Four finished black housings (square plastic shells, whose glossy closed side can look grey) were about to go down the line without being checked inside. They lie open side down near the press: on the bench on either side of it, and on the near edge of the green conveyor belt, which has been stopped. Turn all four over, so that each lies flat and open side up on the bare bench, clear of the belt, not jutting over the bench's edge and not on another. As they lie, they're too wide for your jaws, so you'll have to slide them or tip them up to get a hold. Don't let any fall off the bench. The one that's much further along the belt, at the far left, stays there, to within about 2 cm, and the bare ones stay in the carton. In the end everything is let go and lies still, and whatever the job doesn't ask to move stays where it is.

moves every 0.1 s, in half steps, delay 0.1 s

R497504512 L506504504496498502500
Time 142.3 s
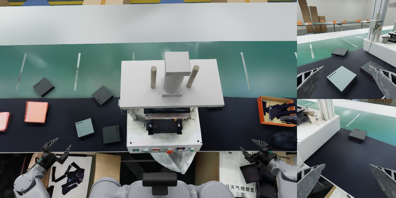C568 R633775298461560570587499549080e619696201 L382773301546526585588500452082e409734198

R493506522500502500500 L512508507494496504500
R491508528498504500500 L518508507492494504500
R489508529 L518508507492494502500
R487506527500502500500 L520506507492496502500
R489506527 L518508507492496502500
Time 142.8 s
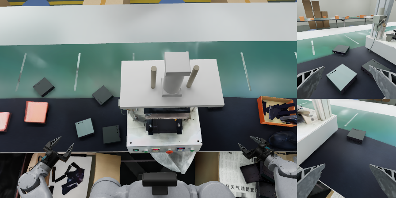C568 R632776304464561571589499546080e620696203 L385775303541533585590500456082e411733195

R489508527498502500500 L518508507492496504500
R489508529 L518510507492494504500
R487508529500502500500 L518510507492494502500
R489508529 L518510507492496502500
R487508529498502500500 L518510507490496502500
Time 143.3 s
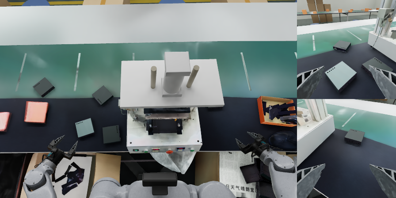C568 R630778311466561571590499544080e622697207 L389777305535540584592500461082e413732192

R489508529498504500500 L520510507490496502500
R487506529 L520510507492496502500
R489508527500502500500 L520510507492496502500
R491508528 L518510507492496502500
R489508527498502500500 L518510509492496502500
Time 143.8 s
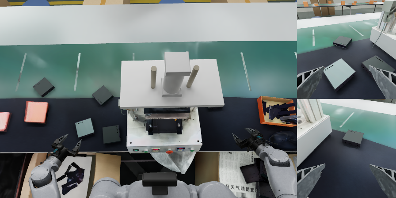C568 R628780317468562572591499541080e623698211 L393779308530548583594500465082e413731191

R489508529 L518510507492494502500
R487508529500502500500 L520510507492494502500
R489510529498504500500 L520512507490496502500
R491510526 L520510509490496502500
R489508527500502500500 L520508509492496502500
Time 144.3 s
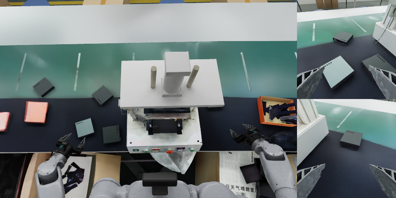C568 R626782324471563572592499538080e625699216 L397782310524555580596500471082e414731190

R491510526 L520508509492496502500
R489510527498502500500 L518510509492496502500
R489508529 L521508511492496502500
R489508527500502500500 L521506511492496502500
R491510526498504500500 L521506513494498502500
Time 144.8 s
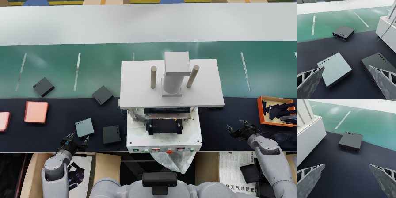C568 R624785331472563572593499536080e626700223 L401785312519562576597500476082e414732191

R491510526 L519508513492498502500
R489508529500502500500 L519508511492496502500
R491510528 L521506513494496502500
R489508527498502500500 L521506511492496500500
R491508526 L521506511492496500500
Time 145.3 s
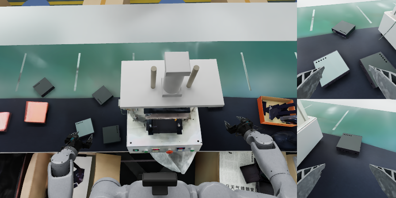C568 R622787338475564573594500533080e627700229 L405787314514567572598500480082e413734193

R489508529500502500500 L519506513494496502500
R491510528500504498500 L521508513492496502500
R489512527 L521506513492496500500e487502519
R489512525498502500500 L521504513494498500500e485500519
R491512524 L519508511492498502500
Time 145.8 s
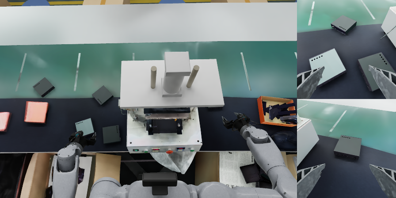C568 R620789345477564573595500530080e627700236 L409790317510573568599500485082e412736197

R491512524498502500500 L519508511492496500500
R491514524 L521506513492496500500
R489514525498502498500 L521506513492496500500e485502523
R491514524 L521504515494496500500e481496523
R489512525498502500500 L517508511492498502500
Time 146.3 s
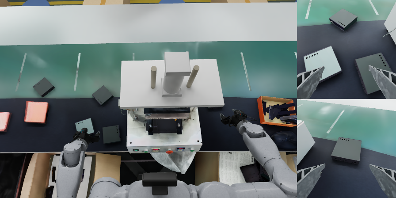C568 R619791352479565573596499528080e627701244 L413792319506578562600500490082e410738202

R491514524 L519508511492498500500
R489514525498502500500 L519506513494496500500
R491514524 L519508511494496500500e487502527
R491514524498502500500 L521508511492496498500e481496527
R491514524498504498500 L517508511492496502500
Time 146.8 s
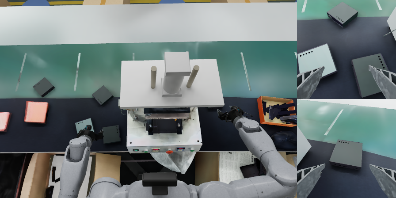C568 R617794358481566573597500525080e625702251 L417795321503583556600499495082e408740208

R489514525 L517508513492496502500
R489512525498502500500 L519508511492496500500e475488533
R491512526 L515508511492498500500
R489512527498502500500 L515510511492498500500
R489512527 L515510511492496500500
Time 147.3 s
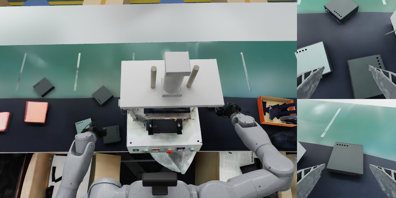C568 R615797365483567573597500522080e623703259 L421798324501587550600500499082e404740216

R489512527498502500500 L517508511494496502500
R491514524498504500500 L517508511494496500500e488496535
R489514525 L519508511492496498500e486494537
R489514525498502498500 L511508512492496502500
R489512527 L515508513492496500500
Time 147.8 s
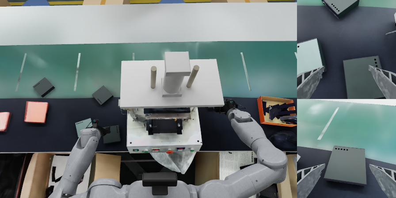C568 R613800371486568572598500519080e620705266 L424800326498590543600500504082e402740224

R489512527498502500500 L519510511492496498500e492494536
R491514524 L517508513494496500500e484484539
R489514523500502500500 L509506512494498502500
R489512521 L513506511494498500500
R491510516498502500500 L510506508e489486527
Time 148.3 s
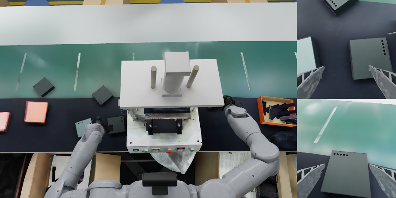C568 R611802377488568572599500517080e617707272 L428803328497593536600500508082e401740232

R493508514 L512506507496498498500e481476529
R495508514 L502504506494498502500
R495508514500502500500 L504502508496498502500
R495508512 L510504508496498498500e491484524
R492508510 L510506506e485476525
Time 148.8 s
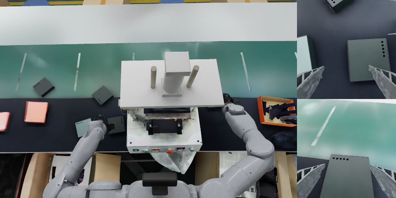C568 R610804381489568572599500515080e614709275 L431805329497595532599500511082e400738238

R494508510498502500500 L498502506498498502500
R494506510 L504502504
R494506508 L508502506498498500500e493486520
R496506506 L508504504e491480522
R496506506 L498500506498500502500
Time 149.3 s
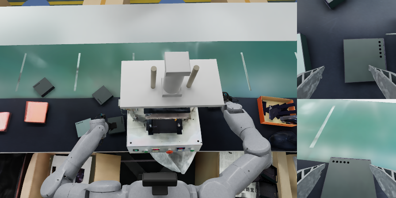C568 R610805384490569572599500514080e612711278 L433806330497595530599500513082e398735243

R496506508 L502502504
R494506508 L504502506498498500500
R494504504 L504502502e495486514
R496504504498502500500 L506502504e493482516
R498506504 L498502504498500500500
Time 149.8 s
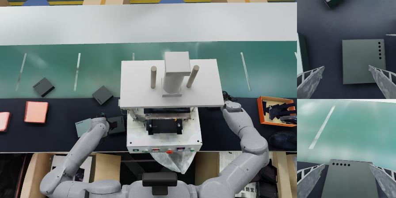C568 R609806386490569572599500514080e610712280 L433807331496596528599500514082e397734245

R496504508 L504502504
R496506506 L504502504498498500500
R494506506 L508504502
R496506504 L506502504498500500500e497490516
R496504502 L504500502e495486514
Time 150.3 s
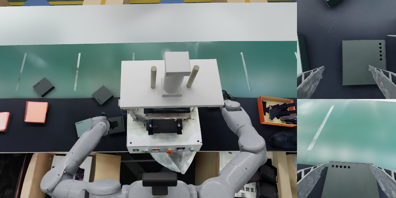C568 R609807387491569571599500513080e609713281 L434807331496596526599500515082e398733247

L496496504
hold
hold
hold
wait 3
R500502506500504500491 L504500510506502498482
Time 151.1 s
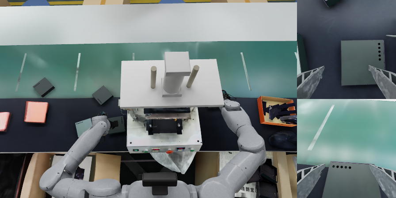C568 R608807388490569571599500514080e608713281 L434807331496597526599500515082e397732249

R499504512500506500491 L511502522512506495482
R495504514500506500493 L515502523512508495490
R497504512 L513502519510508496500
R497506512500504500487 L515502519510508494482
R499508512500506500488 L515504521510506492482e496490502
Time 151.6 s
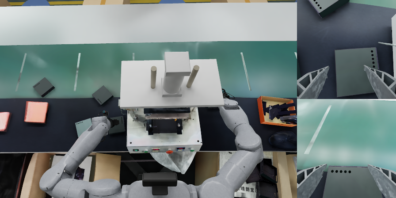C568 R608808390494569572600500509071e606715283 L437807337501594535600496508061e397732248

R497508512500504500492 L515504523512506491490e496490504
R497508512500504500500 L509502526512508493500
R497508512500504500491 L509504524508508494483
R496510510500502500491 L507506526506506494484
R496510510500502500494 L513506525506506492491
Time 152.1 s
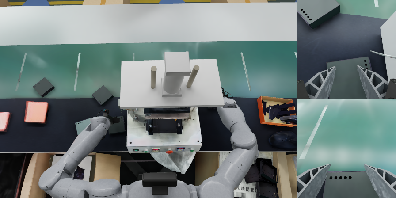C568 R608810394497569572600500505059e603717286 L440808344510589544599488501036e397731249

R497510512 L513506525506506492500
R497510512 L513506525506506492500
R497510512500502500500 L509512526504504494500
R496512510 L505516524
R496510510 L505516524
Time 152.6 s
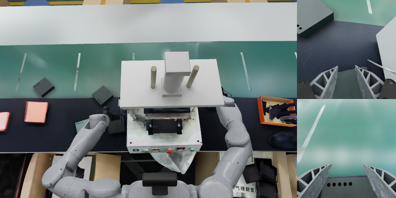C568 R608812397498569572600500503057e598721288 L442810350517587547598482496031e399733252

R498512508 L507520518
R498514508 L506526510
R496516506 L506530506e507504512
R496514504 L504526504e504502510
R496514500 L504524502
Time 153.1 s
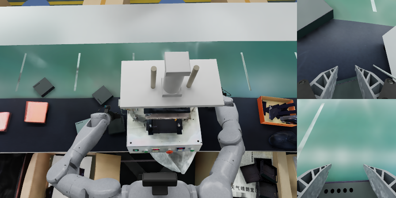C568 R608815399498569572600500503057e593725290 L442816354517587547598482496031e401736255

R497510486492498498492 L506514496500502498500
R499506474486498499492 L509506488498504498500
R505496474486498499494 L505502484
R507496472486498499500 L505502482496504500500
R505496474486498499500 L505502482
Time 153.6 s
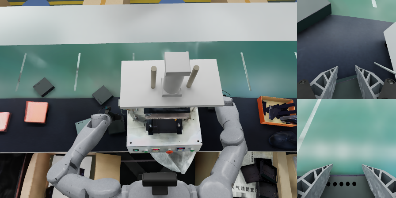C568 R607817393497576565600500504052e595723290 L443818352519587546598482495031e401736255

R505498474484500499500 L505502482496502500500
R505498472484500499500 L505504482496504500500
R505498472484498499500 L505502482
R507498472484498499500 L505502482496504500500
R505498472482498499500 L505504482496504498500
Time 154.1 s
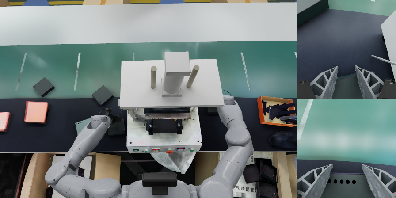C568 R607818386497585553600500505052e599718289 L443818349520588543598482493031e400735253

R503498472482498499500 L505502482496504498500
R503498474484498499500 L505502482494504500500
R503498472484498499500 L505502482494506500500
R505498472486500499500 L505502484
R505496474486500499500 L503500484498502502500
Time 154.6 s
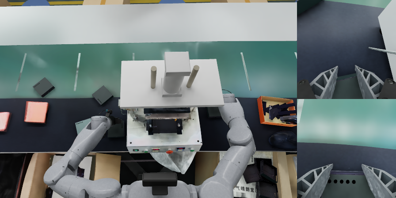C568 R607818378497592538600501506052e599715289 L444818345522589539598481490031e399734253

R507496472486500499500 L505502482496502502500e492486502
R505496474486500499500 L505502482e492486504
R505496474486500497500 L501498486498502502500
R505496476494498498500 L503500486496502504500
R503496474 L503502482496502504500
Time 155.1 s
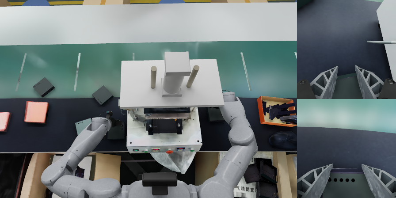C568 R608818371498597526600500506052e601712289 L445818341520591537598483490031e398731252

R509498470 L505500482496502504500
R507498470 L503502482496502504500
R507496472 L505502482496502502500
R507496472 L503502480494500504500
R507496472 L501502480494500506500
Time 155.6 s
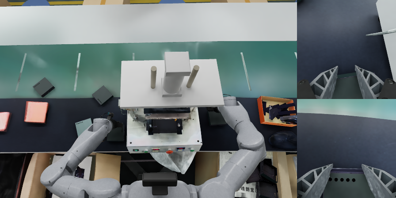C568 R608818363498597526600500507052e607709284 L445818338517592535598486490031e397731252

R505498472 L505502482e496490504
R505498472 L505502482496500504500e494488504
R505498472 L499500486496500508500
R507498472500502500500 L503496488498502506506
R507498470 L505498484498502504506
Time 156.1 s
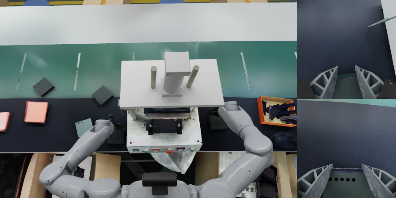C568 R609818356498597526600500506052e612707278 L445818334511594532599491491032e397730252

R505498470 L503500482496500504500
R507498470 L503502480496500504500
R507498472 L503502482496500504500
R507498472500502500500 L501502480496500504500
R505498472 L503502482496502504500
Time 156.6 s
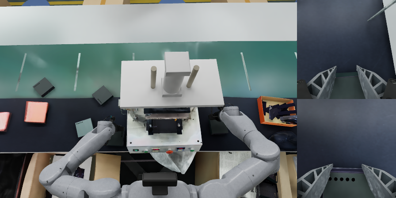C568 R609818348498597526600500506052e617705272 L445818330507595530600495492036e397729252

R505498472 L503502482496502504500
R505498470 L503502482496502504500
R505498472502502500500 L503502480496502504500
R505498472 L503502480e494488504
R505498470 L503502480498504502500e494486502
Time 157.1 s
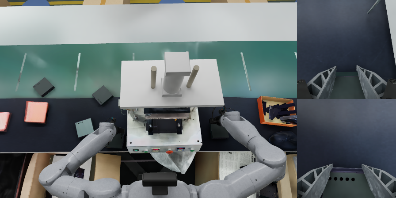C568 R610818341498597526600500505052e620704266 L445818326503596527600499491036e396729252

R505498470 L499498486
R505500470500502500500 L501498486498504500500
R505500472 L501500484
R505498472 L503502482498504500500
R503498472 L503502480
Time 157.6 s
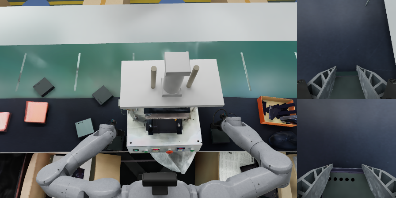C568 R610818334499597526600500504052e623703260 L445818323503596526599500489036e395726251

R503498470 L501502482500504500500
R503498470500502500500 L501502482500506500500
R505500472 L501502480
R503500472 L501502482498504500500
R503498470 L501502482
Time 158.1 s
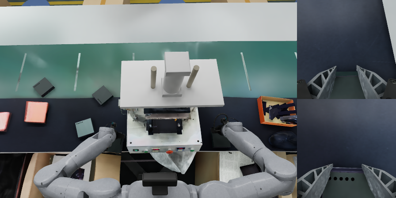C568 R610818327499597526600500503052e625702254 L445818319504596526599500486036e394724249

R503498470 L501502482498504500500
R505498470 L503502480
R503500470 L501502482500504500500
R503500470 L501502482
R503500470 L499502480
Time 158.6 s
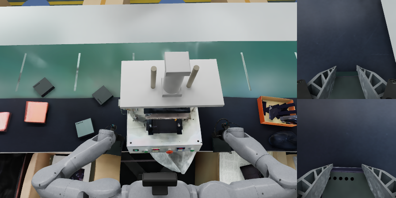C568 R611818319499597526600500503052e626702247 L445818315504596526599500483036e392722247

R503500476 L501502484500504500500
R501476486504500498500 L502478490502506500507
R500452496508496498500 L502454494506508500507
R502454498516484495504 L500456496514518503508
R504466492520472493500 L500468490520528507505
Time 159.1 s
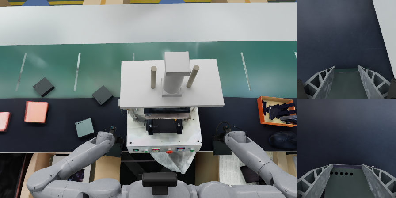C568 R611812315500596529600498508052e627701238 L445812313505595530597502477044e390717245

R503478480518470491505 L501482474516532509505
R505484478518472489500 L499488470514534509500
R503490474515472487505 L499492472516532509505
R503492474515470487500 L497494470517530511500
R503492474515470485505 L500496466515532513505
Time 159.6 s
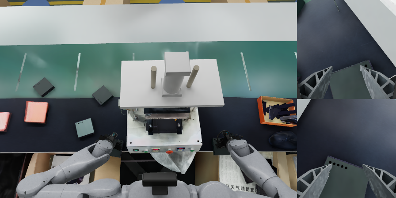C568 R612807312499589545592483535055e627699224 L444807310508589545586517452051e388707240

R505494470515472483505 L498498466515532515500
R501496468515472485506 L498498464515530515506
R502498464515472483505 L498498464517528515505
R504498462513474481507 L498500464517528515507
R504498464513476483506 L498502460513526515505
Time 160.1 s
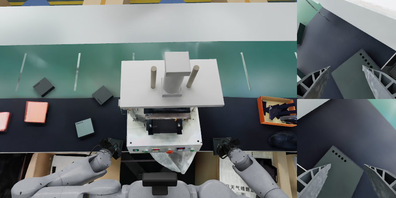C568 R613805306499581558574462555060e625696216 L444805304510581558565539435060e387700236

R502498466513476483506 L498500462513524515506
R504500464513478481505 L498500464515524517500
R502500464513478479506 L496502462515524517505
R502502464511478479505 L498504462513524517500
R499502476506488490500 L497504474507512512500
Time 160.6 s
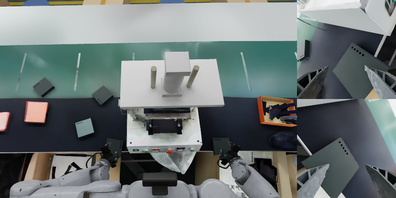C568 R614804299499572569551441563066e623693211 L443803296513572568541559430068e387697235

R501504478506488490500 L497506476507512512500
R501502478511482481500 L499502478513518517500
R503506474507486486500 L497508476509514514500
R501508478505488488500 L501510478507512512500
R501508482507488486500 L501510480509514514500
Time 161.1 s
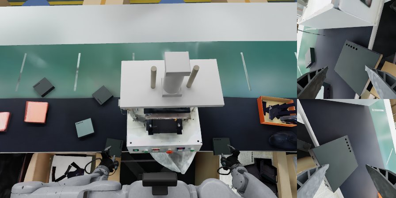C568 R614804294498567574534430563066e623691210 L442804292513567573523570432069e387698235

R499512480505488486500 L503512480507514512500
R499510486504490490500 L499512484504508508500
R499510488504492492500 L499510488504506508500
R500510490504492492500 L501510488504508510500
R499510488502492492500 L503510488504508508500
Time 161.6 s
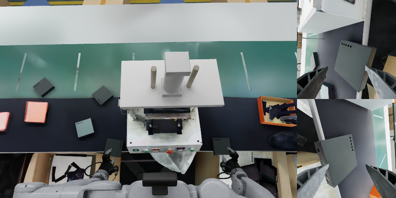C568 R614805291498563578520424562066e624692212 L441806289514563576509576436069e387701235

R500508492504492492500 L501510488504506506500
R500508490504494492500 L501510488504506506500
R498506494502496494500 L502508490502504506500
R498506496502496496500 L502508492502504506500
R498506496502496496500 L504506494504504506500
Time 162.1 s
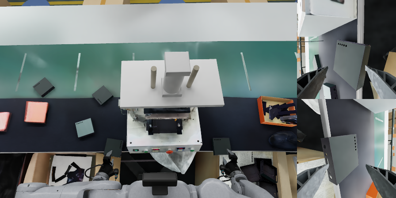C568 R615807289498561579511421560067e624693215 L441807287514561578501579439069e387704234

R498508494502494494500 L502508492502504506500
R498506496504494494500 L504510490502506504500
R500506496504494494500 L502510490502506506500
R498506496502494494500 L502508492502504506500
R500508494502496494500 L504508492504504506500
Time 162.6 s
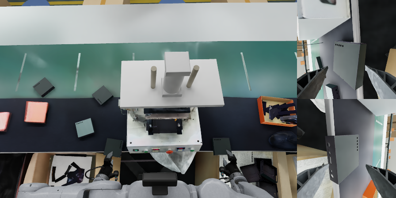C568 R615809287498559581504419559067e625695217 L441809285515559580494581441069e387706234

R498508494504496494500 L502508492504504506500
R498508496504494494500 L502510490502504504500
R498504500 L502506494
L504502496
L504500498
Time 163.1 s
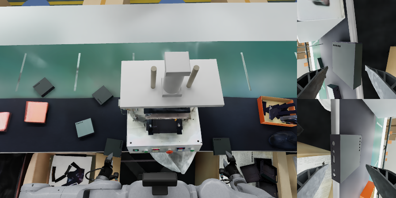C568 R615810286498557582499418557067e626696220 L441810284515557581490582444069e388708234

L504500498
L504502498
L504502498
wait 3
R496510500506500500500 L494510502506500500500
R494520502510502502500 L488520503512500497500
R490530506512498501500 L490528504514500497500
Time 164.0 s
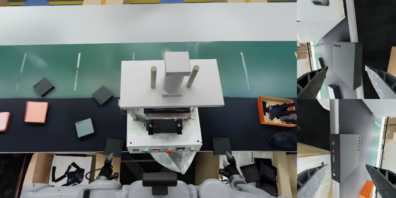C568 R615811286500554584500416554067e626699225 L441811285515554583490584447069e388711234

R489528515514496499500 L494530506514500497500
R473534517510488500500 L501526514514500495500
R476536509508492502500 L503522518514500497500
R488528509506496502496 L505514526512498497494
R491520514506498502500e492530500 L505510528510500498494
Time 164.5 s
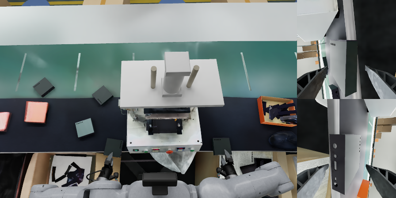C568 R615816291499542591499409542067e624713252 L440817287516543589492590458068e391721233

R495512520506500500495e499516488 L505504532508500498495
R503508516502500498506 L503502530
R504488506500500500490 L503482520502500500488
R502468502 L500464510502500500489
R506462504500502498474 L498462508502500500478
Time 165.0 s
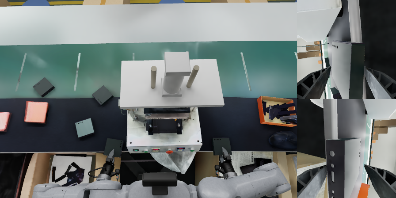C568 R613816295497539592499408539060e624715251 L441817292517540590493592461055e392723233

R508466508500502498477e516460453 L499466512502500500483
R508472510502504500469 L499474512500500500473
R510478508502504500478 L499480512500500502480
R502480508500502500470 L499478514502500502472
R503474514502502500472 L499474516502500500474
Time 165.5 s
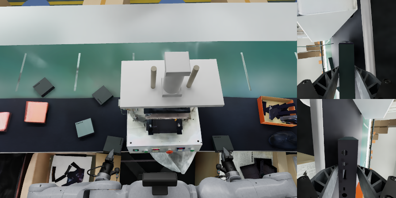C568 R613810296497540592499408540028e626706242 L442810294517540590493592461026e390717234

R505464526496502500472 L493466526496492500475
R508460536488502499472 L486458539488486503475
R518440549488506499490 L486446549486484503490
R518434553486506499490 L484440553484482503490
R518432553486504499490 L484438555484480501490
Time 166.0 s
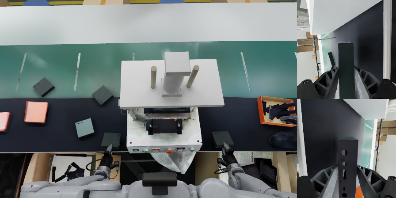C568 R613803303497551586498414551028e627697224 L439802301507550586496586450025e388709235

R512436551486502499490 L485434557486480499490
R507460530494502498490 L494456538494490500490
R502482510 L499476520
L498496504
L498496504
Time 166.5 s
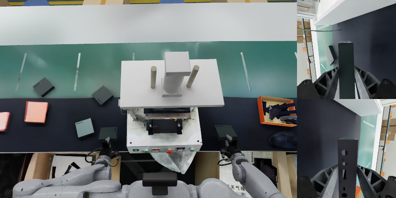C568 R614793311498557582498418557028e624692214 L437793309498558581501581442025e387701236

L498496504
L498496504
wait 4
R500500500500524534490 L502500500502476464490
R500500500499548570490 L502500500503452430490
R500496504500556580490 L496500498502444422490
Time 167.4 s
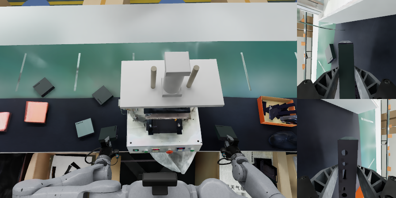C568 R614793311498558582522421557028e624692214 L437793309498557582525580445025e387700236

R502496504500558582490 L496500500502442418490
R500496504500558584490 L498500500502440416490
R502496504500560584490 L496500500502440418490
R502496504500560584490 L498502498500442418490
R500496504500560584490 L498502498500442416490
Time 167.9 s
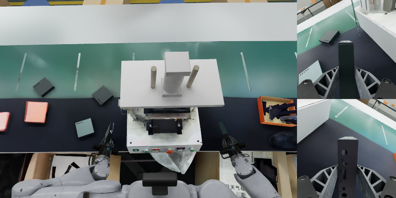C568 R614793311498558581594473522028e623695210 L437793309498557582594528483025e387699236

R502496504500560582490 L496500500502440416490
R500494504502560584490 L496502498502440418490
R500494504502560584490e482532465 L498502498502442418490
R500496504500560584490e480538463 L500502498502442416490
R500492508502560584490 L498500500502440416490
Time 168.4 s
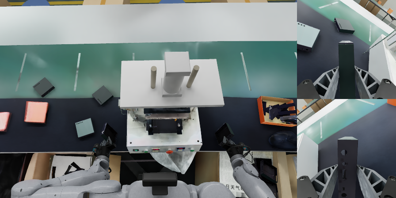C568 R614794310498559581580549466028e620701203 L437793309498558582580452536025e387699235

R500492508502560582490 L496500500502434410490
R502494506502558580490 L494498502504428404490
R500496504502556578490 L492496504503430400490
R502496504502532542490 L488494503503444424490
R500496504502506508490 L480492505504458454490
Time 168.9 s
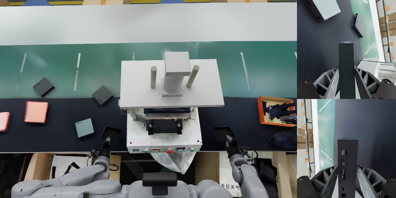C568 R615793311498558582504582442028e615709196 L439794308502559581519420558025e387699235

L486494509505476484490
R500508508494500500490 L495506516498490496490e501518486
R503518514490500500490 L495514524492492498490e502520492
R501518520490498498490 L493518530492494498490
R501520518488500499490 L493518532492496500490
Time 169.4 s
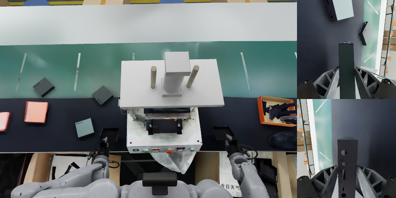C568 R615795312498561579501579439028e615711197 L436796309499563578500422563025e387701232

R499520520488500499490 L493516530492498500490
R499520518492498498490 L497516528
R499520514 L497520524500498500490
R500522510 L499524518e517576431
R500524510 L503522518e520570445
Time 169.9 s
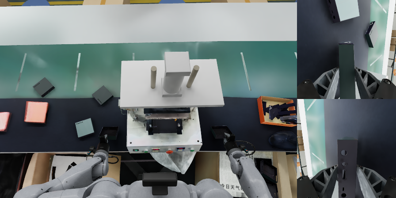C568 R614801315498567574502574433028e619712204 L434802314499567574500426567025e388707229

R502514506500500500518 L500514506500498498521
R502504502500500500518 L500506498500498500521
R500508492500500500528 L500510490500500500530
R501516484500500500517 L501520482498500500516e511518471
R501524480500500500513 L501528476498500500511e513522467
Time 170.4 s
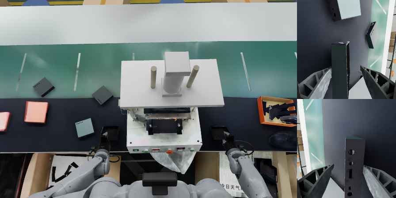C568 R614804315498567575501575433051e620713206 L435804315498566575499425566054e390715222

R503528480498500498507 L499528476498498498505
R501528484498500500506 L499528476
R501526486500500500505 L501528478
R501520482500500498507 L501524474498500498505
R501516478500500500506 L501518472500500498505
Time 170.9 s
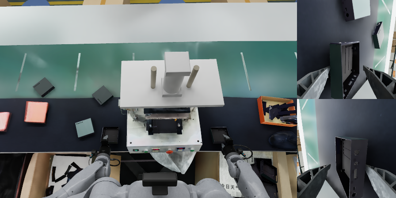C568 R615810311498567574502574433061e619714205 L435810310498567574499426567062e392719217

R503510474500500500507 L501512468498500500506
R503508468498500500506 L500508464
R503492476498502500510 L501492474498500500508e499482486
R501480482500502500508 L499482480498500500506e496476490
R501474488500500498509 L499476488500500500507
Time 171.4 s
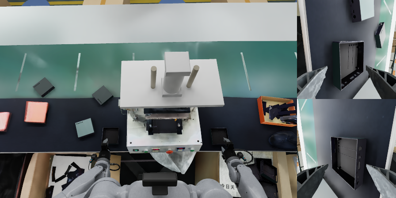C568 R615810305498567574501574433070e618712202 L435810304498567574498426567073e392716215

R502476490498500498506 L502476490
R500464498500500500508 L502466494498502500506
R500456500500500500506 L502458498
R500460502500500500505 L502462502e501476484
R500468504 L500470500e505486476
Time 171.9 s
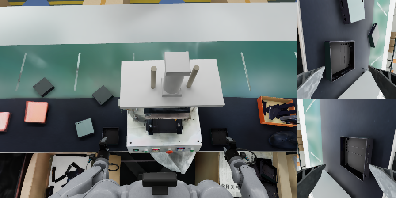C568 R615801305498567575502575433078e616708197 L435801304498567574498426567081e390708215

R500484502 L498484500
R500496500
L502504496
L502504496
L502504496
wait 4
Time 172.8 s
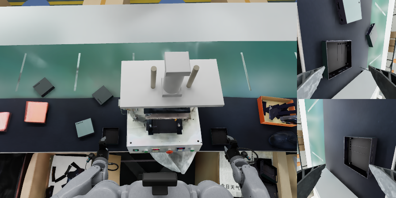C568 R615798305498567575502575433079e615707196 L435798304498567574498426567081e391706213

L486500511495510514500
L473500521489520527500
L465496532489522531500
L465498532489522529500
L467498532489524527500
L465498532489522525500
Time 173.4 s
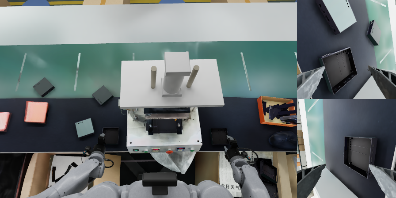C568 R615798305498567574502575433079e615707196 L428799309495574567527436572081e388702220

L463500532489522525500
L465498532489522523500
L465498532489520521500
L463498532489520521500
L460498538487524523500
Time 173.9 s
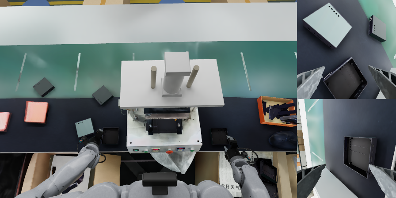C568 R615798305498567574502574433079e615707196 L419800315493581559553453571081e388701225

L456498542485526523500
L454498546485526521500
L454498546485524519500
L448500548485526517500
L446504551483528517500
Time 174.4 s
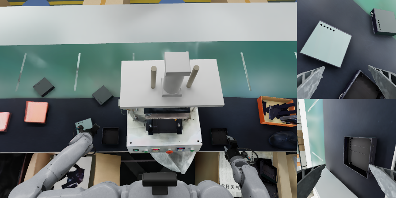C568 R615798305498567574502574433079e615707196 L409802324491588546576476560081e387700235

L442508553483526515500
L446508552483526513500
L464502536490514508500
L471502531492510506500
L471508527488514505500
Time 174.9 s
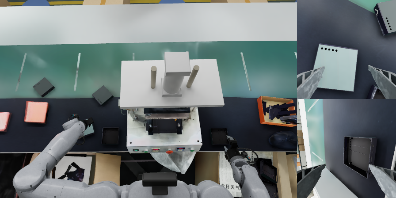C568 R615798305498567574502574433079e615707196 L397804334490593535589492546081e388699248

L467508530490512504500e510512536
L475508519494508504500e507514522
L483510513496506502500
L487508513494506500500
L487504513494504500500
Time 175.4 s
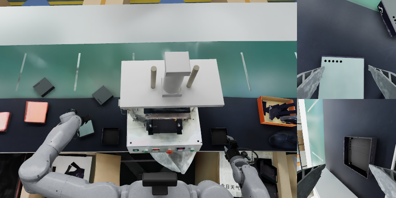C568 R615798305498567574502574433079e615707196 L391806339491595528593498538081e390700256

L488504511496504502500
L490504508
L492504506498502500500
L490504506496504500500
L490504506
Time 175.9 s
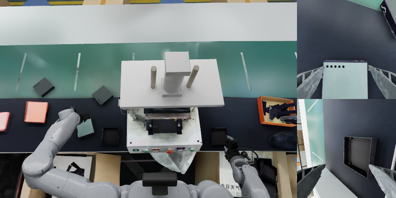C568 R615798305498567574502574433079e615707196 L389807341492596526594499535081e391701260

L492502506498502502500
L496502502
hold
hold
hold
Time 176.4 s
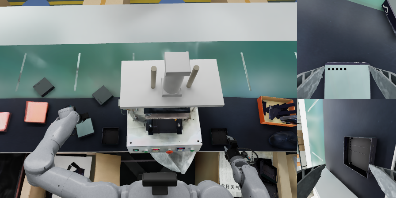C568 R615798305498567574502574433079e615707196 L388808342491597524594500534081e392701262

hold
L499510514500500500489
L495520528500500500489
L497532526500500500490
L497540516500500500495
L498542504
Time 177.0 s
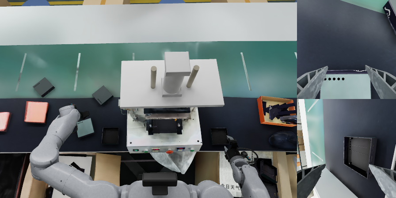C568 R615798305498567574502574433079e615707196 L387813346492597525594499534069e395703267

L498540500
L513524473500512502494
L530508447500524502494
L533500434500526498500
L529496437500526498500
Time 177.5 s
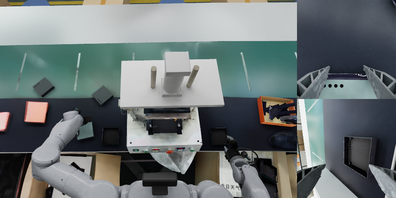C568 R615798305498567574502574433079e615707196 L391819340493597525598501522062e394704265

L523496433500524498500e475496433
L521496433502522498500e477498429
L515500427500518498500
L513500427500518498500
L507498440500514498500
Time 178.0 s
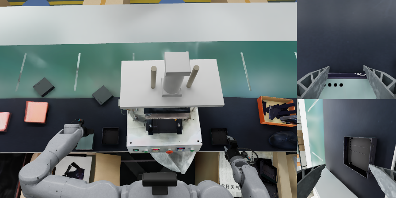C568 R615798305498567574502574433079e615707196 L397819322500597526600501499062e389702251

L504498452502510498500
L503496472
L501498480500502500500
L500474494504504502500
L500450498508506502500
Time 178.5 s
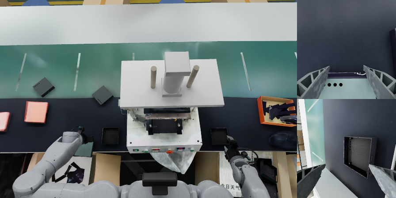C568 R615798305498567574502574433079e615707196 L398818313502597526600500491062e387701241

L498450500514516503506
L498464494518524505506
L497476486518526507505
L499482482518528509500
L499486478519530511500
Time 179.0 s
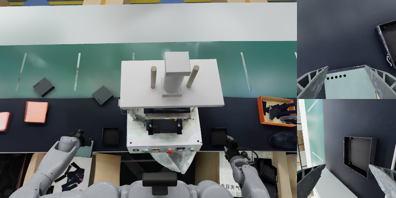C568 R615798305498567574502574433079e615707196 L397809311503592538595509471068e387699228

L497486474519530513500
L497488474517528513500e507474468
L499492472517528513500e507472476
L497494468517530517500
L494494466517528517500
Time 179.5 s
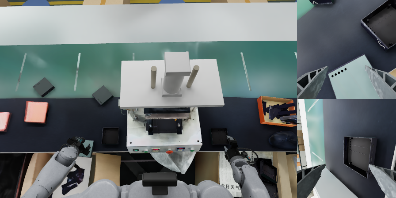C568 R615798305498567574502574433079e615707196 L397806306504585553580528448068e389694219

L496496466515526517500
L496496466515524517500
L499496468515524517500
L496498466515522517500
L497498468515522519500
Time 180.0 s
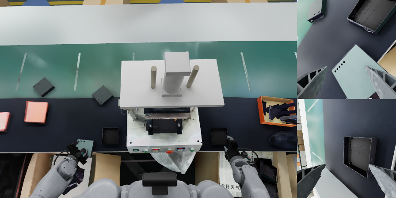C568 R615798305498567574502574433079e615707196 L396805299505577564558550436068e391691213

L496498466515522519500
L497500468515524521500
L492502466515524523500e498490510
L497508468515522523500e495496518
L500516466511522524500
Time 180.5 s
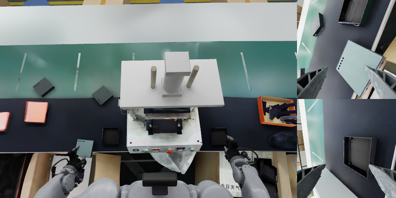C568 R615798305498567574502574433079e615707196 L395804292506566574530570435068e391689213

L501518472511520522500
L499518478509516520500
L499516484505510514500
L499512488504508510500
L500510492504508510500
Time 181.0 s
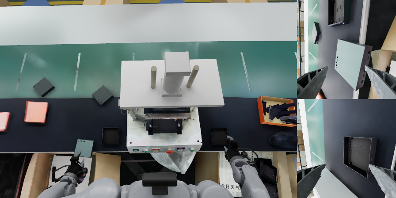C568 R615798305498567574502574433079e615707196 L395808286506561579508579439068e389691218

L502510492504506508500
L502508492504506506500
L500510492504508508500
L500510494504506508500
L502508496502504506500
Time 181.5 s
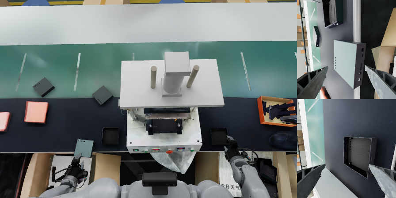C568 R615798305498567574502574433079e615707196 L395810284506558581498582442068e388694222

hold
hold
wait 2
L496510502508502500500
L490520502514504499500
L496532502514506499500
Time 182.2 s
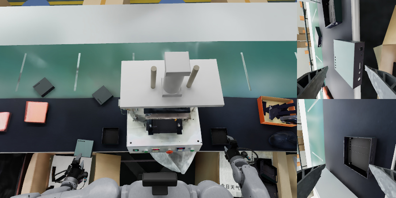C568 R615798305498567574502574433079e615707196 L394811284506553584496585447068e388698227

L500532506514506499500
L510534510510506498500
L511530512510504498500
L511520518508502498495
L511516522506502498495e506524506
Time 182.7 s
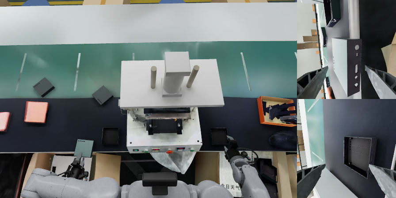C568 R615798305498567574502574433079e615707196 L393817288509542591495591459068e389712246

L505508524504500500495e502512494
L501506520
L500484510502500500488
L500466504502500500489
L494464504500498500478
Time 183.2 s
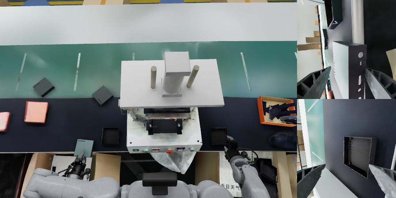C568 R615798305498567574502574433079e615707196 L395817292510539591496592461055e390714246

L492466508500498500483
L494472508502498500473
L494478508502498500481
L498480510500498500472
L497474514502498500472
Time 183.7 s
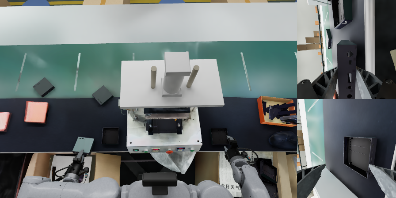C568 R615798305498567574502574433079e615707196 L395811294510540591496592460028e388705238

L487464523496494500472
L477458529488490503490
L466440542488486503490
L464436546486484501490e513440429
L464432548486484501490e516446449
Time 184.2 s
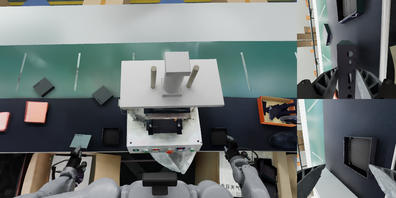C568 R615798305498567574502574433079e615707196 L391803300504550586498586450028e388695223

L470440541484488501490
L479458525494494500490
L495478512
hold
hold
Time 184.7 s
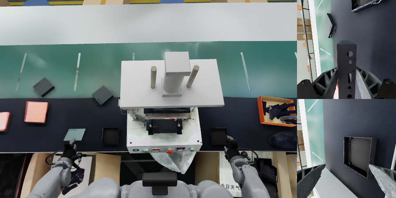C568 R615798305498567574502574433079e615707196 L386793307498557582501582443028e390687215

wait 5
L500500500500476466490
L500500500501452430490
L500500500502444420490
L496500500502440418490
L498500500502440416490
L498498500502442416490e498496508
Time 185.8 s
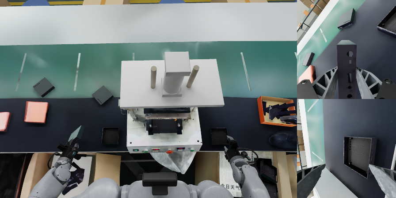C568 R615798305498567574502574433079e615707196 L386793306498558582574556463028e391688213

L498498500502442416490e497494512
L500504498500442418490
L502502500502442418490
L502500502504442416490
L485502517499458440490
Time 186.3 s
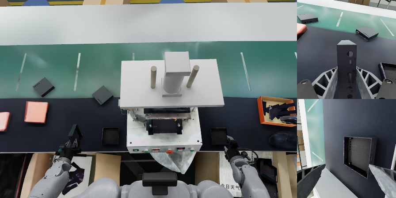C568 R615798305498567574502574433079e615707196 L386793307498557582596479517028e391689214

L472502535496474464490e493510520
L468498549499478470490e489512531
L472502547499480470490
L468500548499478470490
L468498551499478470490
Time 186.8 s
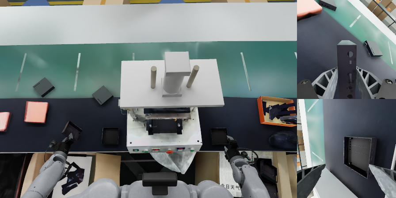C568 R615798305498567574502574433079e615707196 L379794315498560580574447541028e389692218

L470498551499480472490
L470500551499480474490
L468500551497480474490
L470500551497480474490
L464500556499478472490
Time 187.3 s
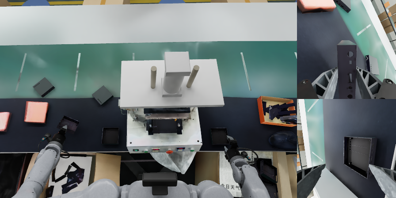C568 R615798305498567574502574433079e615707196 L370794327498563578548432556028e388696226

L465502558499478472490
L461502562497478472490
L461502562497478472490
L461508564497480476490
L463520560495480476490
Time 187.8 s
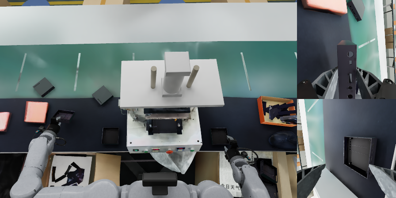C568 R615798305498567574502574433079e615707196 L360794342498565576514425565028e387702238

L472534547495486482490
L472550535495484482490e518580537
L477556519495488486490e517572529
L490548504498494492490e515552517
L496532500
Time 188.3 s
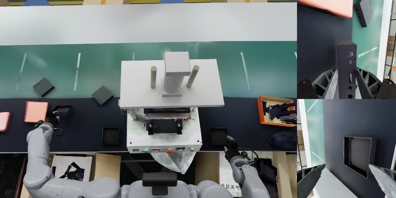C568 R615798305498567574502574433079e615707196 L354800352498567574499426567028e390713248

L502522502
L504514500500500500518
L504508498500500500518
L504514490500500500528
L501520482500500500516e501518484
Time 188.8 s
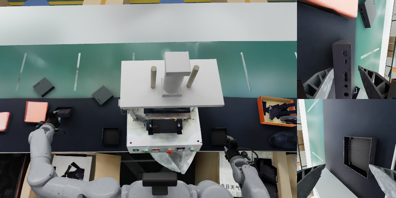C568 R615798305498567574502574433079e615707196 L354804352498566575499425566047e391717250

L501528476498500500511e503522484
L505530478498498498505
L505532480
L505528482
L505526476500502498505
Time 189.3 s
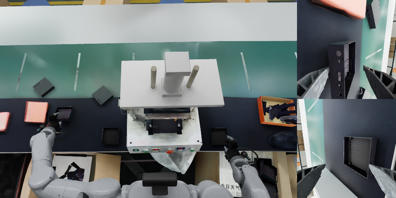C568 R615798305498567574502574433079e615707196 L353809347497567575499425567061e391720247

L505524472500502498505e501514480
L503516468498500500506e499506474
L504508466
L501494474498500498508
L499482480498500500506
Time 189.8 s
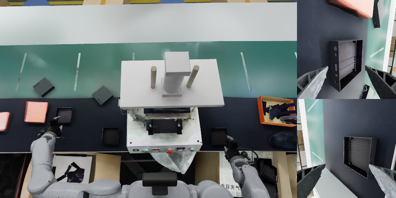C568 R615798305498567574502574433079e615707196 L354811341498567575498425566070e391720243

L502474490500500500507
L502476492
L500466496498500500506e493476482
L498458498e493470482
L498460502
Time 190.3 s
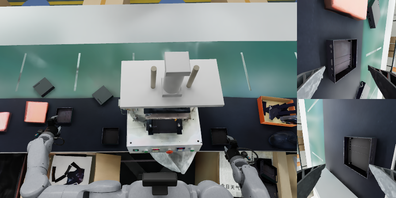C568 R615798305498567574502574433079e615707196 L354803340498567574498426567080e389713239

L500470502
L500484502
hold
L500504498
L500504498
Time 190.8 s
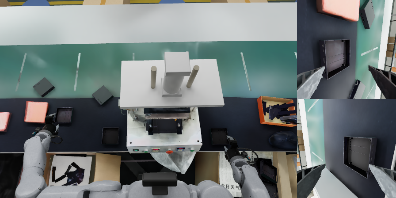C568 R615798305498567574502574433079e615707196 L354798340498567574498426567081e388708238

L500504498
L502504498
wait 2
L519502513501512512500
L535502528499524524500
L546498540499526526500
L544494542501526526500
L546494544501526526500
L544496544501526526500
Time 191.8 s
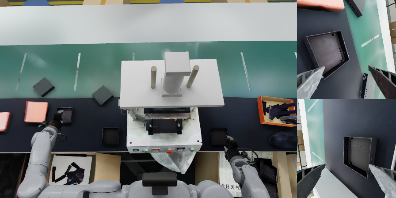C568 R615798305498567574502574433079e615707196 L362799347498568573530431566081e388711240

L546496544501526524500
L544498542501524524500
L546498544503524524500
L548498542501524524500
L550498544501526524500
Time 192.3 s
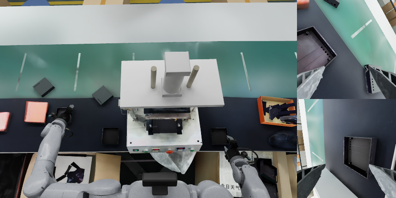C568 R615798305498567574502574433079e615707196 L373799357499568573560442555081e390717243

L554498550501528526500
L556502549499526524500
L558500551501526524500
L556500551501526524500e521536531
L558504549501524522500e524536535
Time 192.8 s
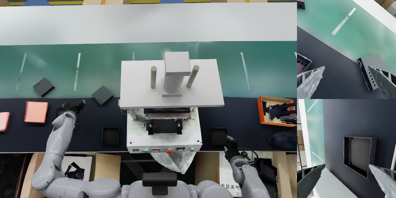C568 R615798305498567574502574433079e615707196 L386800368500569573585461537081e394723251

L556504551501522520500
L556506549499522522500
L556506551501522520500
L556510549501522520500
L556512549501522520500
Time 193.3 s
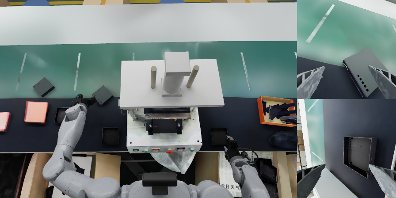C568 R615798305498567574502574433079e615707196 L400803380500569572597481518081e400730260

L554512546501520516500
L533506529500510508500
L525506523498508508500
L523508523498510510500
L529506525500508506500
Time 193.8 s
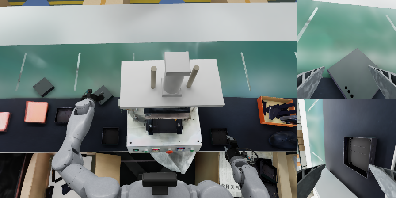C568 R615798305498567574502574433079e615707196 L410806389501569572600493505081e406733269

L521504519500506506500
L515502515500506504500
L513500511500504504500
L508500510
L510502510500504502500
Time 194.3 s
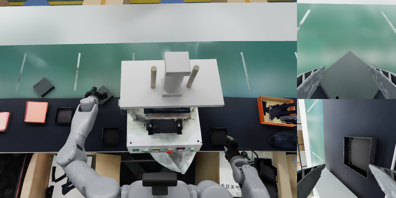C568 R615798305498567574502574433079e615707196 L414807393502570572600498500081e410733274

L506502508
L506500508500502502500
L508500510502502504500
L508500508
L504500504
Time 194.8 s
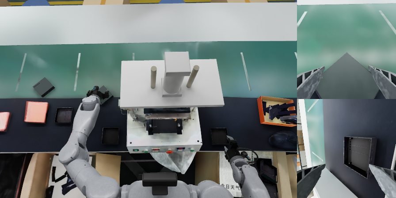C568 R615798305498567574502574433079e615707196 L417808394502569572600500497081e412734276

hold
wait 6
L501506516
L503514532
L506520538
L504526534498502500500
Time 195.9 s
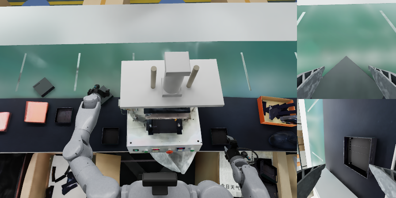C568 R615798305498567574502574433079e615707196 L417810399502569572600500497081e417734280

L501528522
L501528512
L499520474484502501495
L495510440466506502495
L485502435464508502500
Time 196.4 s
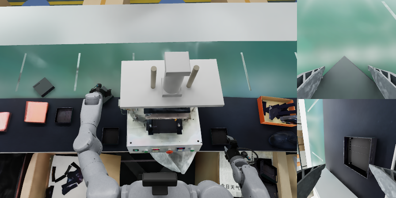C568 R615798305498567574502574433079e615707196 L418816399503576565600500495079e426733288

L483504441466506504500
L485502445466506504500
L485502443464508504500
L477500439466508506500
L477500437468508505500
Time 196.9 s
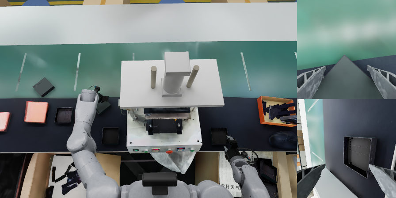C568 R615798305498567574502574433079e615707196 L415818382505593536599500487077e420728287

L473500433482508505500
L467500435494508502500
L467506425498508500500
L467504425498508500500
L467502427498510500500
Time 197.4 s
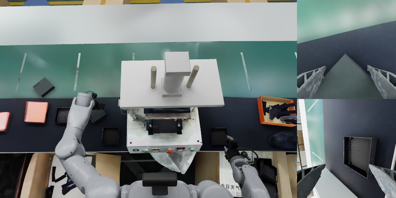C568 R615798305498567574502574433079e615707196 L409818366505596526598500479077e409725278

L463502432500508500500
L463504430498508500500
L461504428498508500500
L459502430498510500500
L459502428498510500500
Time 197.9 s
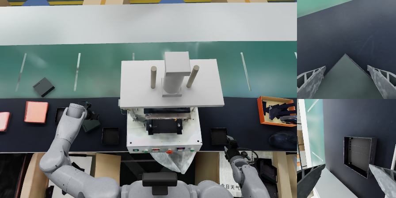C568 R615798305498567574502574433079e615707196 L401818350508596525595500470077e397720264

L457502432498508502500
L457502432498508502500
L457502432498508500500
L453502432498508500500
L451502434498508502500
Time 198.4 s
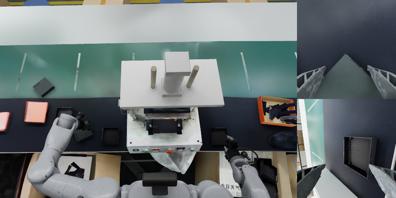C568 R615798305498567574502574433079e615707196 L392818334511596525592500462077e391714253

L453502434498508502500
L453502434498508500500
L451502434498508500500
L447502436498508502500
L447500436498508502500
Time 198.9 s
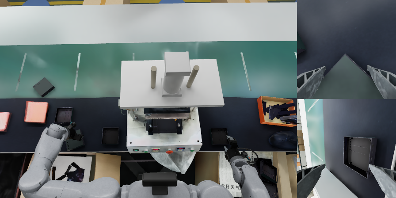C568 R615798305498567574502574433079e615707196 L381818319513596524589500453077e388708245

L453500446498506502500
L460502456498504502500
L470502465
L475500469498502500500
L479500475
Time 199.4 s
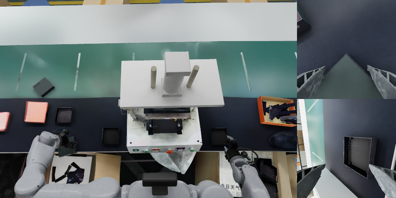C568 R615798305498567574502574433079e615707196 L372818309514596523586500449077e387704241

L481500479498502502500
L487476487502506500500
L494452494506506498500
L492452494516508499500
L494464490524512501500
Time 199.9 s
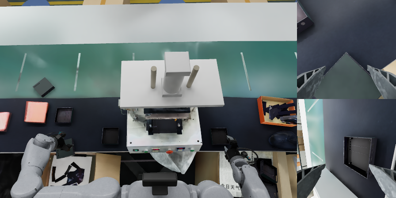C568 R615798305498567574502574433079e615707196 L370812307516595526583502444077e387700237

L491480472526510507494
L491484468529510513494
L494488462527512515495
L494490464527514519500
L494494462523514521500
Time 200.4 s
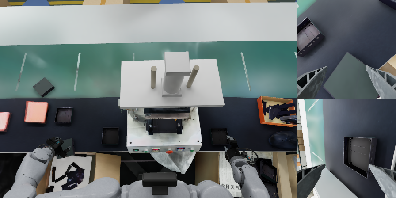C568 R615798305498567574502574433079e615707196 L368806303511585551574527439071e387690230

L496494462521512523500e504470498
L496496462521512525500e504474502
L498500458519514527500
L498500460515512529500
L500500462513510529500
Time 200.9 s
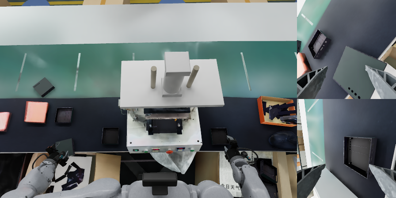C568 R615798305498567574502574433079e615707196 L366804296499573569555557440070e388685228

L498504464511510532500
L500510462509510532500
L506518466507510528500
L505524470505508524500
L503520476505506520500
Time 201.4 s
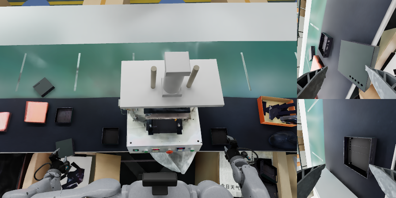C568 R615798305498567574502574433079e615707196 L366805289487562577530577444070e388687229

L503514484501504512500
L501512486498504508500
L499510488500502508500
L499512488500502508500
L500512490500502508500
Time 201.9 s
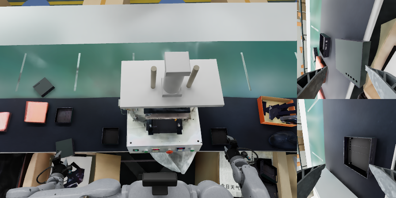C568 R615798305498567574502574433079e615707196 L366808286483559579520581444070e387691231

L499512488498502508500
L501510488498504508500
L500508490500502506500
L498506494
L500504496
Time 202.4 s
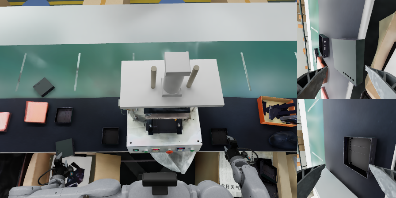C568 R615798305498567574502574433079e615707196 L366810284481557580514582445070e387694232

L498502496
hold
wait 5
L502510502506502502500
L504522502514502503500
L506532502516502503500
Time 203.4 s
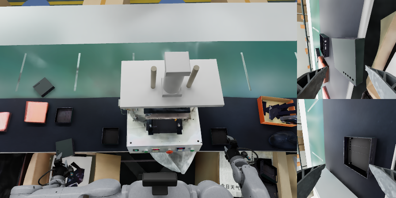C568 R615798305498567574502574433079e615707196 L366811284480554582512584448070e387698233

L506534504516502503500
L503528512514502503495
L501524518510502502495
L497516524508500502495
L495512528508500500500
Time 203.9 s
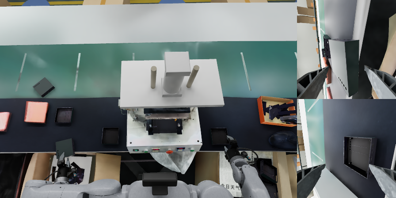C568 R615798305498567574502574433079e615707196 L366817287480542588509591459065e388711237

L497506526
L497502524
L497482516502500500488
L498464510502500500488
L494460506500500502478
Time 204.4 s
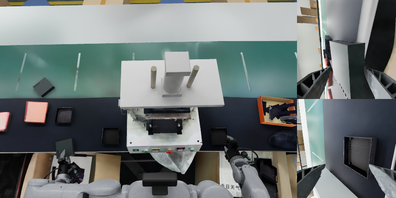C568 R615798305498567574502574433079e615707196 L366817292480540590509592461056e389713237

L494464510502500502483
L497472512502500500473
L496480510500498500480
L495476512502498500472
L495472516502500500474
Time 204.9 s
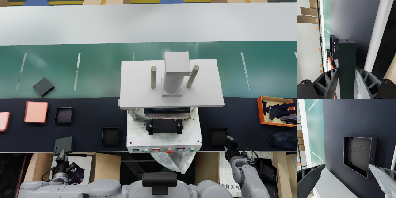C568 R615798305498567574502574433079e615707196 L365811293480540589509592461026e387706236

L495464528494508498475
L496456538488512499475
L488440549488514499475
L490438554486518497490
L487434557486518501490
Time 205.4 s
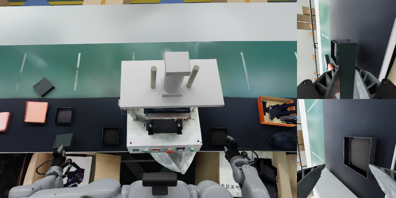C568 R615798305498567574502574433079e615707196 L365803300490550586507586450025e387694232

L489432559486518501490
L494456538492510500490e506466500
L493474518e502484508
L502502496
hold
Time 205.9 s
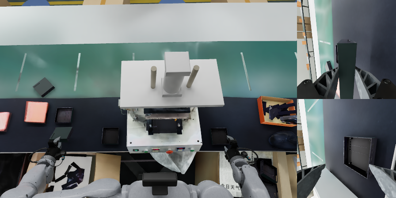C568 R615798305498567574502574433079e615707196 L364793309498558582502582442025e388685230

L498496502
L498496502
hold
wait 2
L500498500502476466490
L500498500503452432490
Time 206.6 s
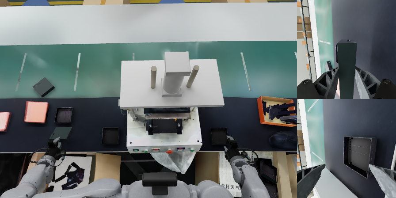C568 R615798305498567574502574433079e615707196 L364793309498557582509582443025e388685230

L500500500502446420490
L500500500502442416490
L502500502502442416490
L506500502502442416490
L504500502504440414490
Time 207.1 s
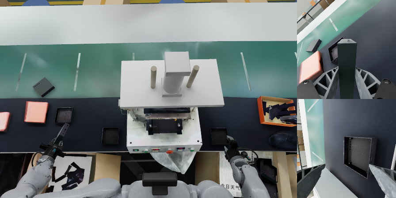C568 R615798305498567574502574433079e615707196 L363793308497558582585544472025e388685229

L504500502504442416490
L504500502502464446490e498502508
L506500504503462444490e498502508
L504504500502448422490
L506504500502444414490
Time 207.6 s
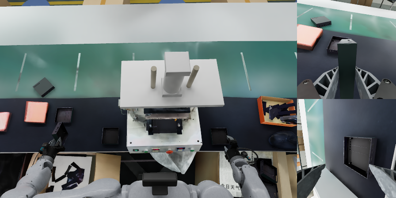C568 R615798305498567574502574433079e615707196 L363793309497557582596480517025e388685229

L504500502502442414490
L504502504504442416490
L504502504504442416490
L506502502502444418490
L504500504502446422490
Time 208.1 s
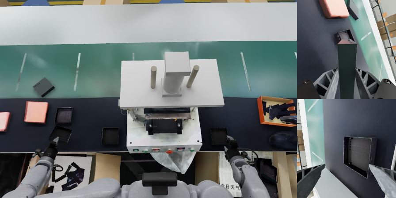C568 R615798305498567574502574433079e615707196 L363793308497558582530423556025e388687228

L505522522490470456490
L502538546478494491490
L504530548488500499490
L504518536
L501524514
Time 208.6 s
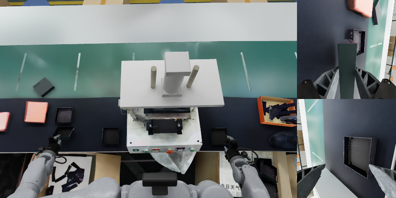C568 R615798305498567574502574433079e615707196 L363800314498567574498426567025e387693226

L503522512
L502512508500502500521
L502504504500502500521
L502510494500500500530
L505518486500500500516
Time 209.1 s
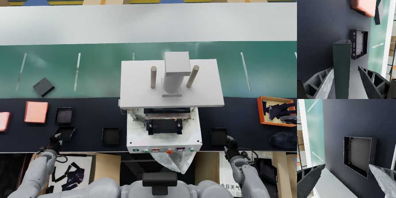C568 R615798305498567574502574433079e615707196 L363804315498567574499426567046e387697228

L505526482498500500511
L503526482498500500505
L503524486
L503524488
L503520484502500500505
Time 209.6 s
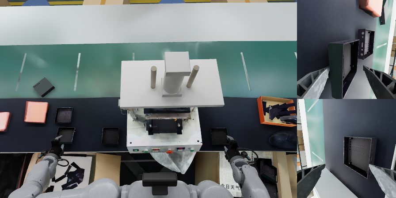C568 R615798305498567574502574433079e615707196 L363810310498568574498426567061e387698230

L501512482502500500505
L501508476500502500506
L503502476
L501490476498500500508
L501480482500498498506
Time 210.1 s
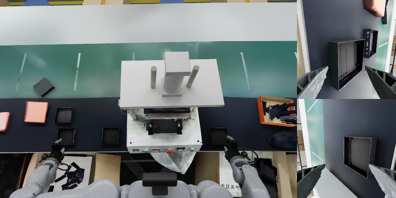C568 R615798305498567574502574433079e615707196 L364812304498567574499426567070e387699228

L500470496502498498507
L502470500
L500458506502500500506
L500450506e515494439
L500452510e516500445
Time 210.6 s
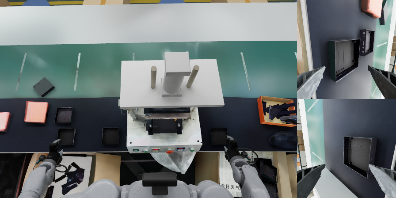C568 R615798305498567574502574433079e615707196 L364804302498569573499427569080e389696219

L499456516506498500500
L501476512
L502492506
L502498502
hold
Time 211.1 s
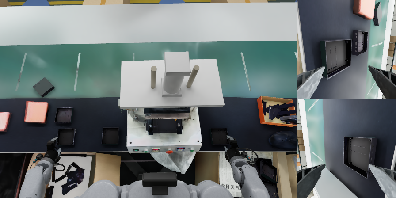C568 R615798305498567574502574433079e615707196 L363798303498567574498426567081e391695212

hold
hold
hold
hold
hold
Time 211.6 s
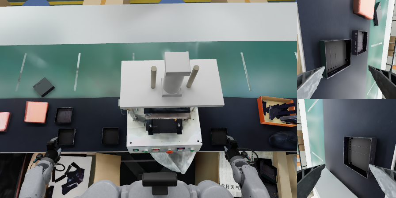C568 R615798305498567574502574433079e615707196 L363798304498567574498426567081e391695212

hold
hold
hold
hold
hold
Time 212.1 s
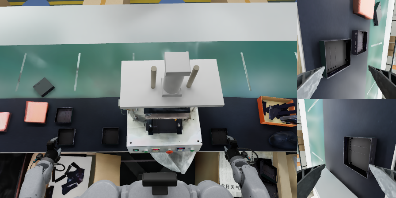C568 R615798305498567574502574433079e615707196 L363798304498567574498426567081e391695212

done
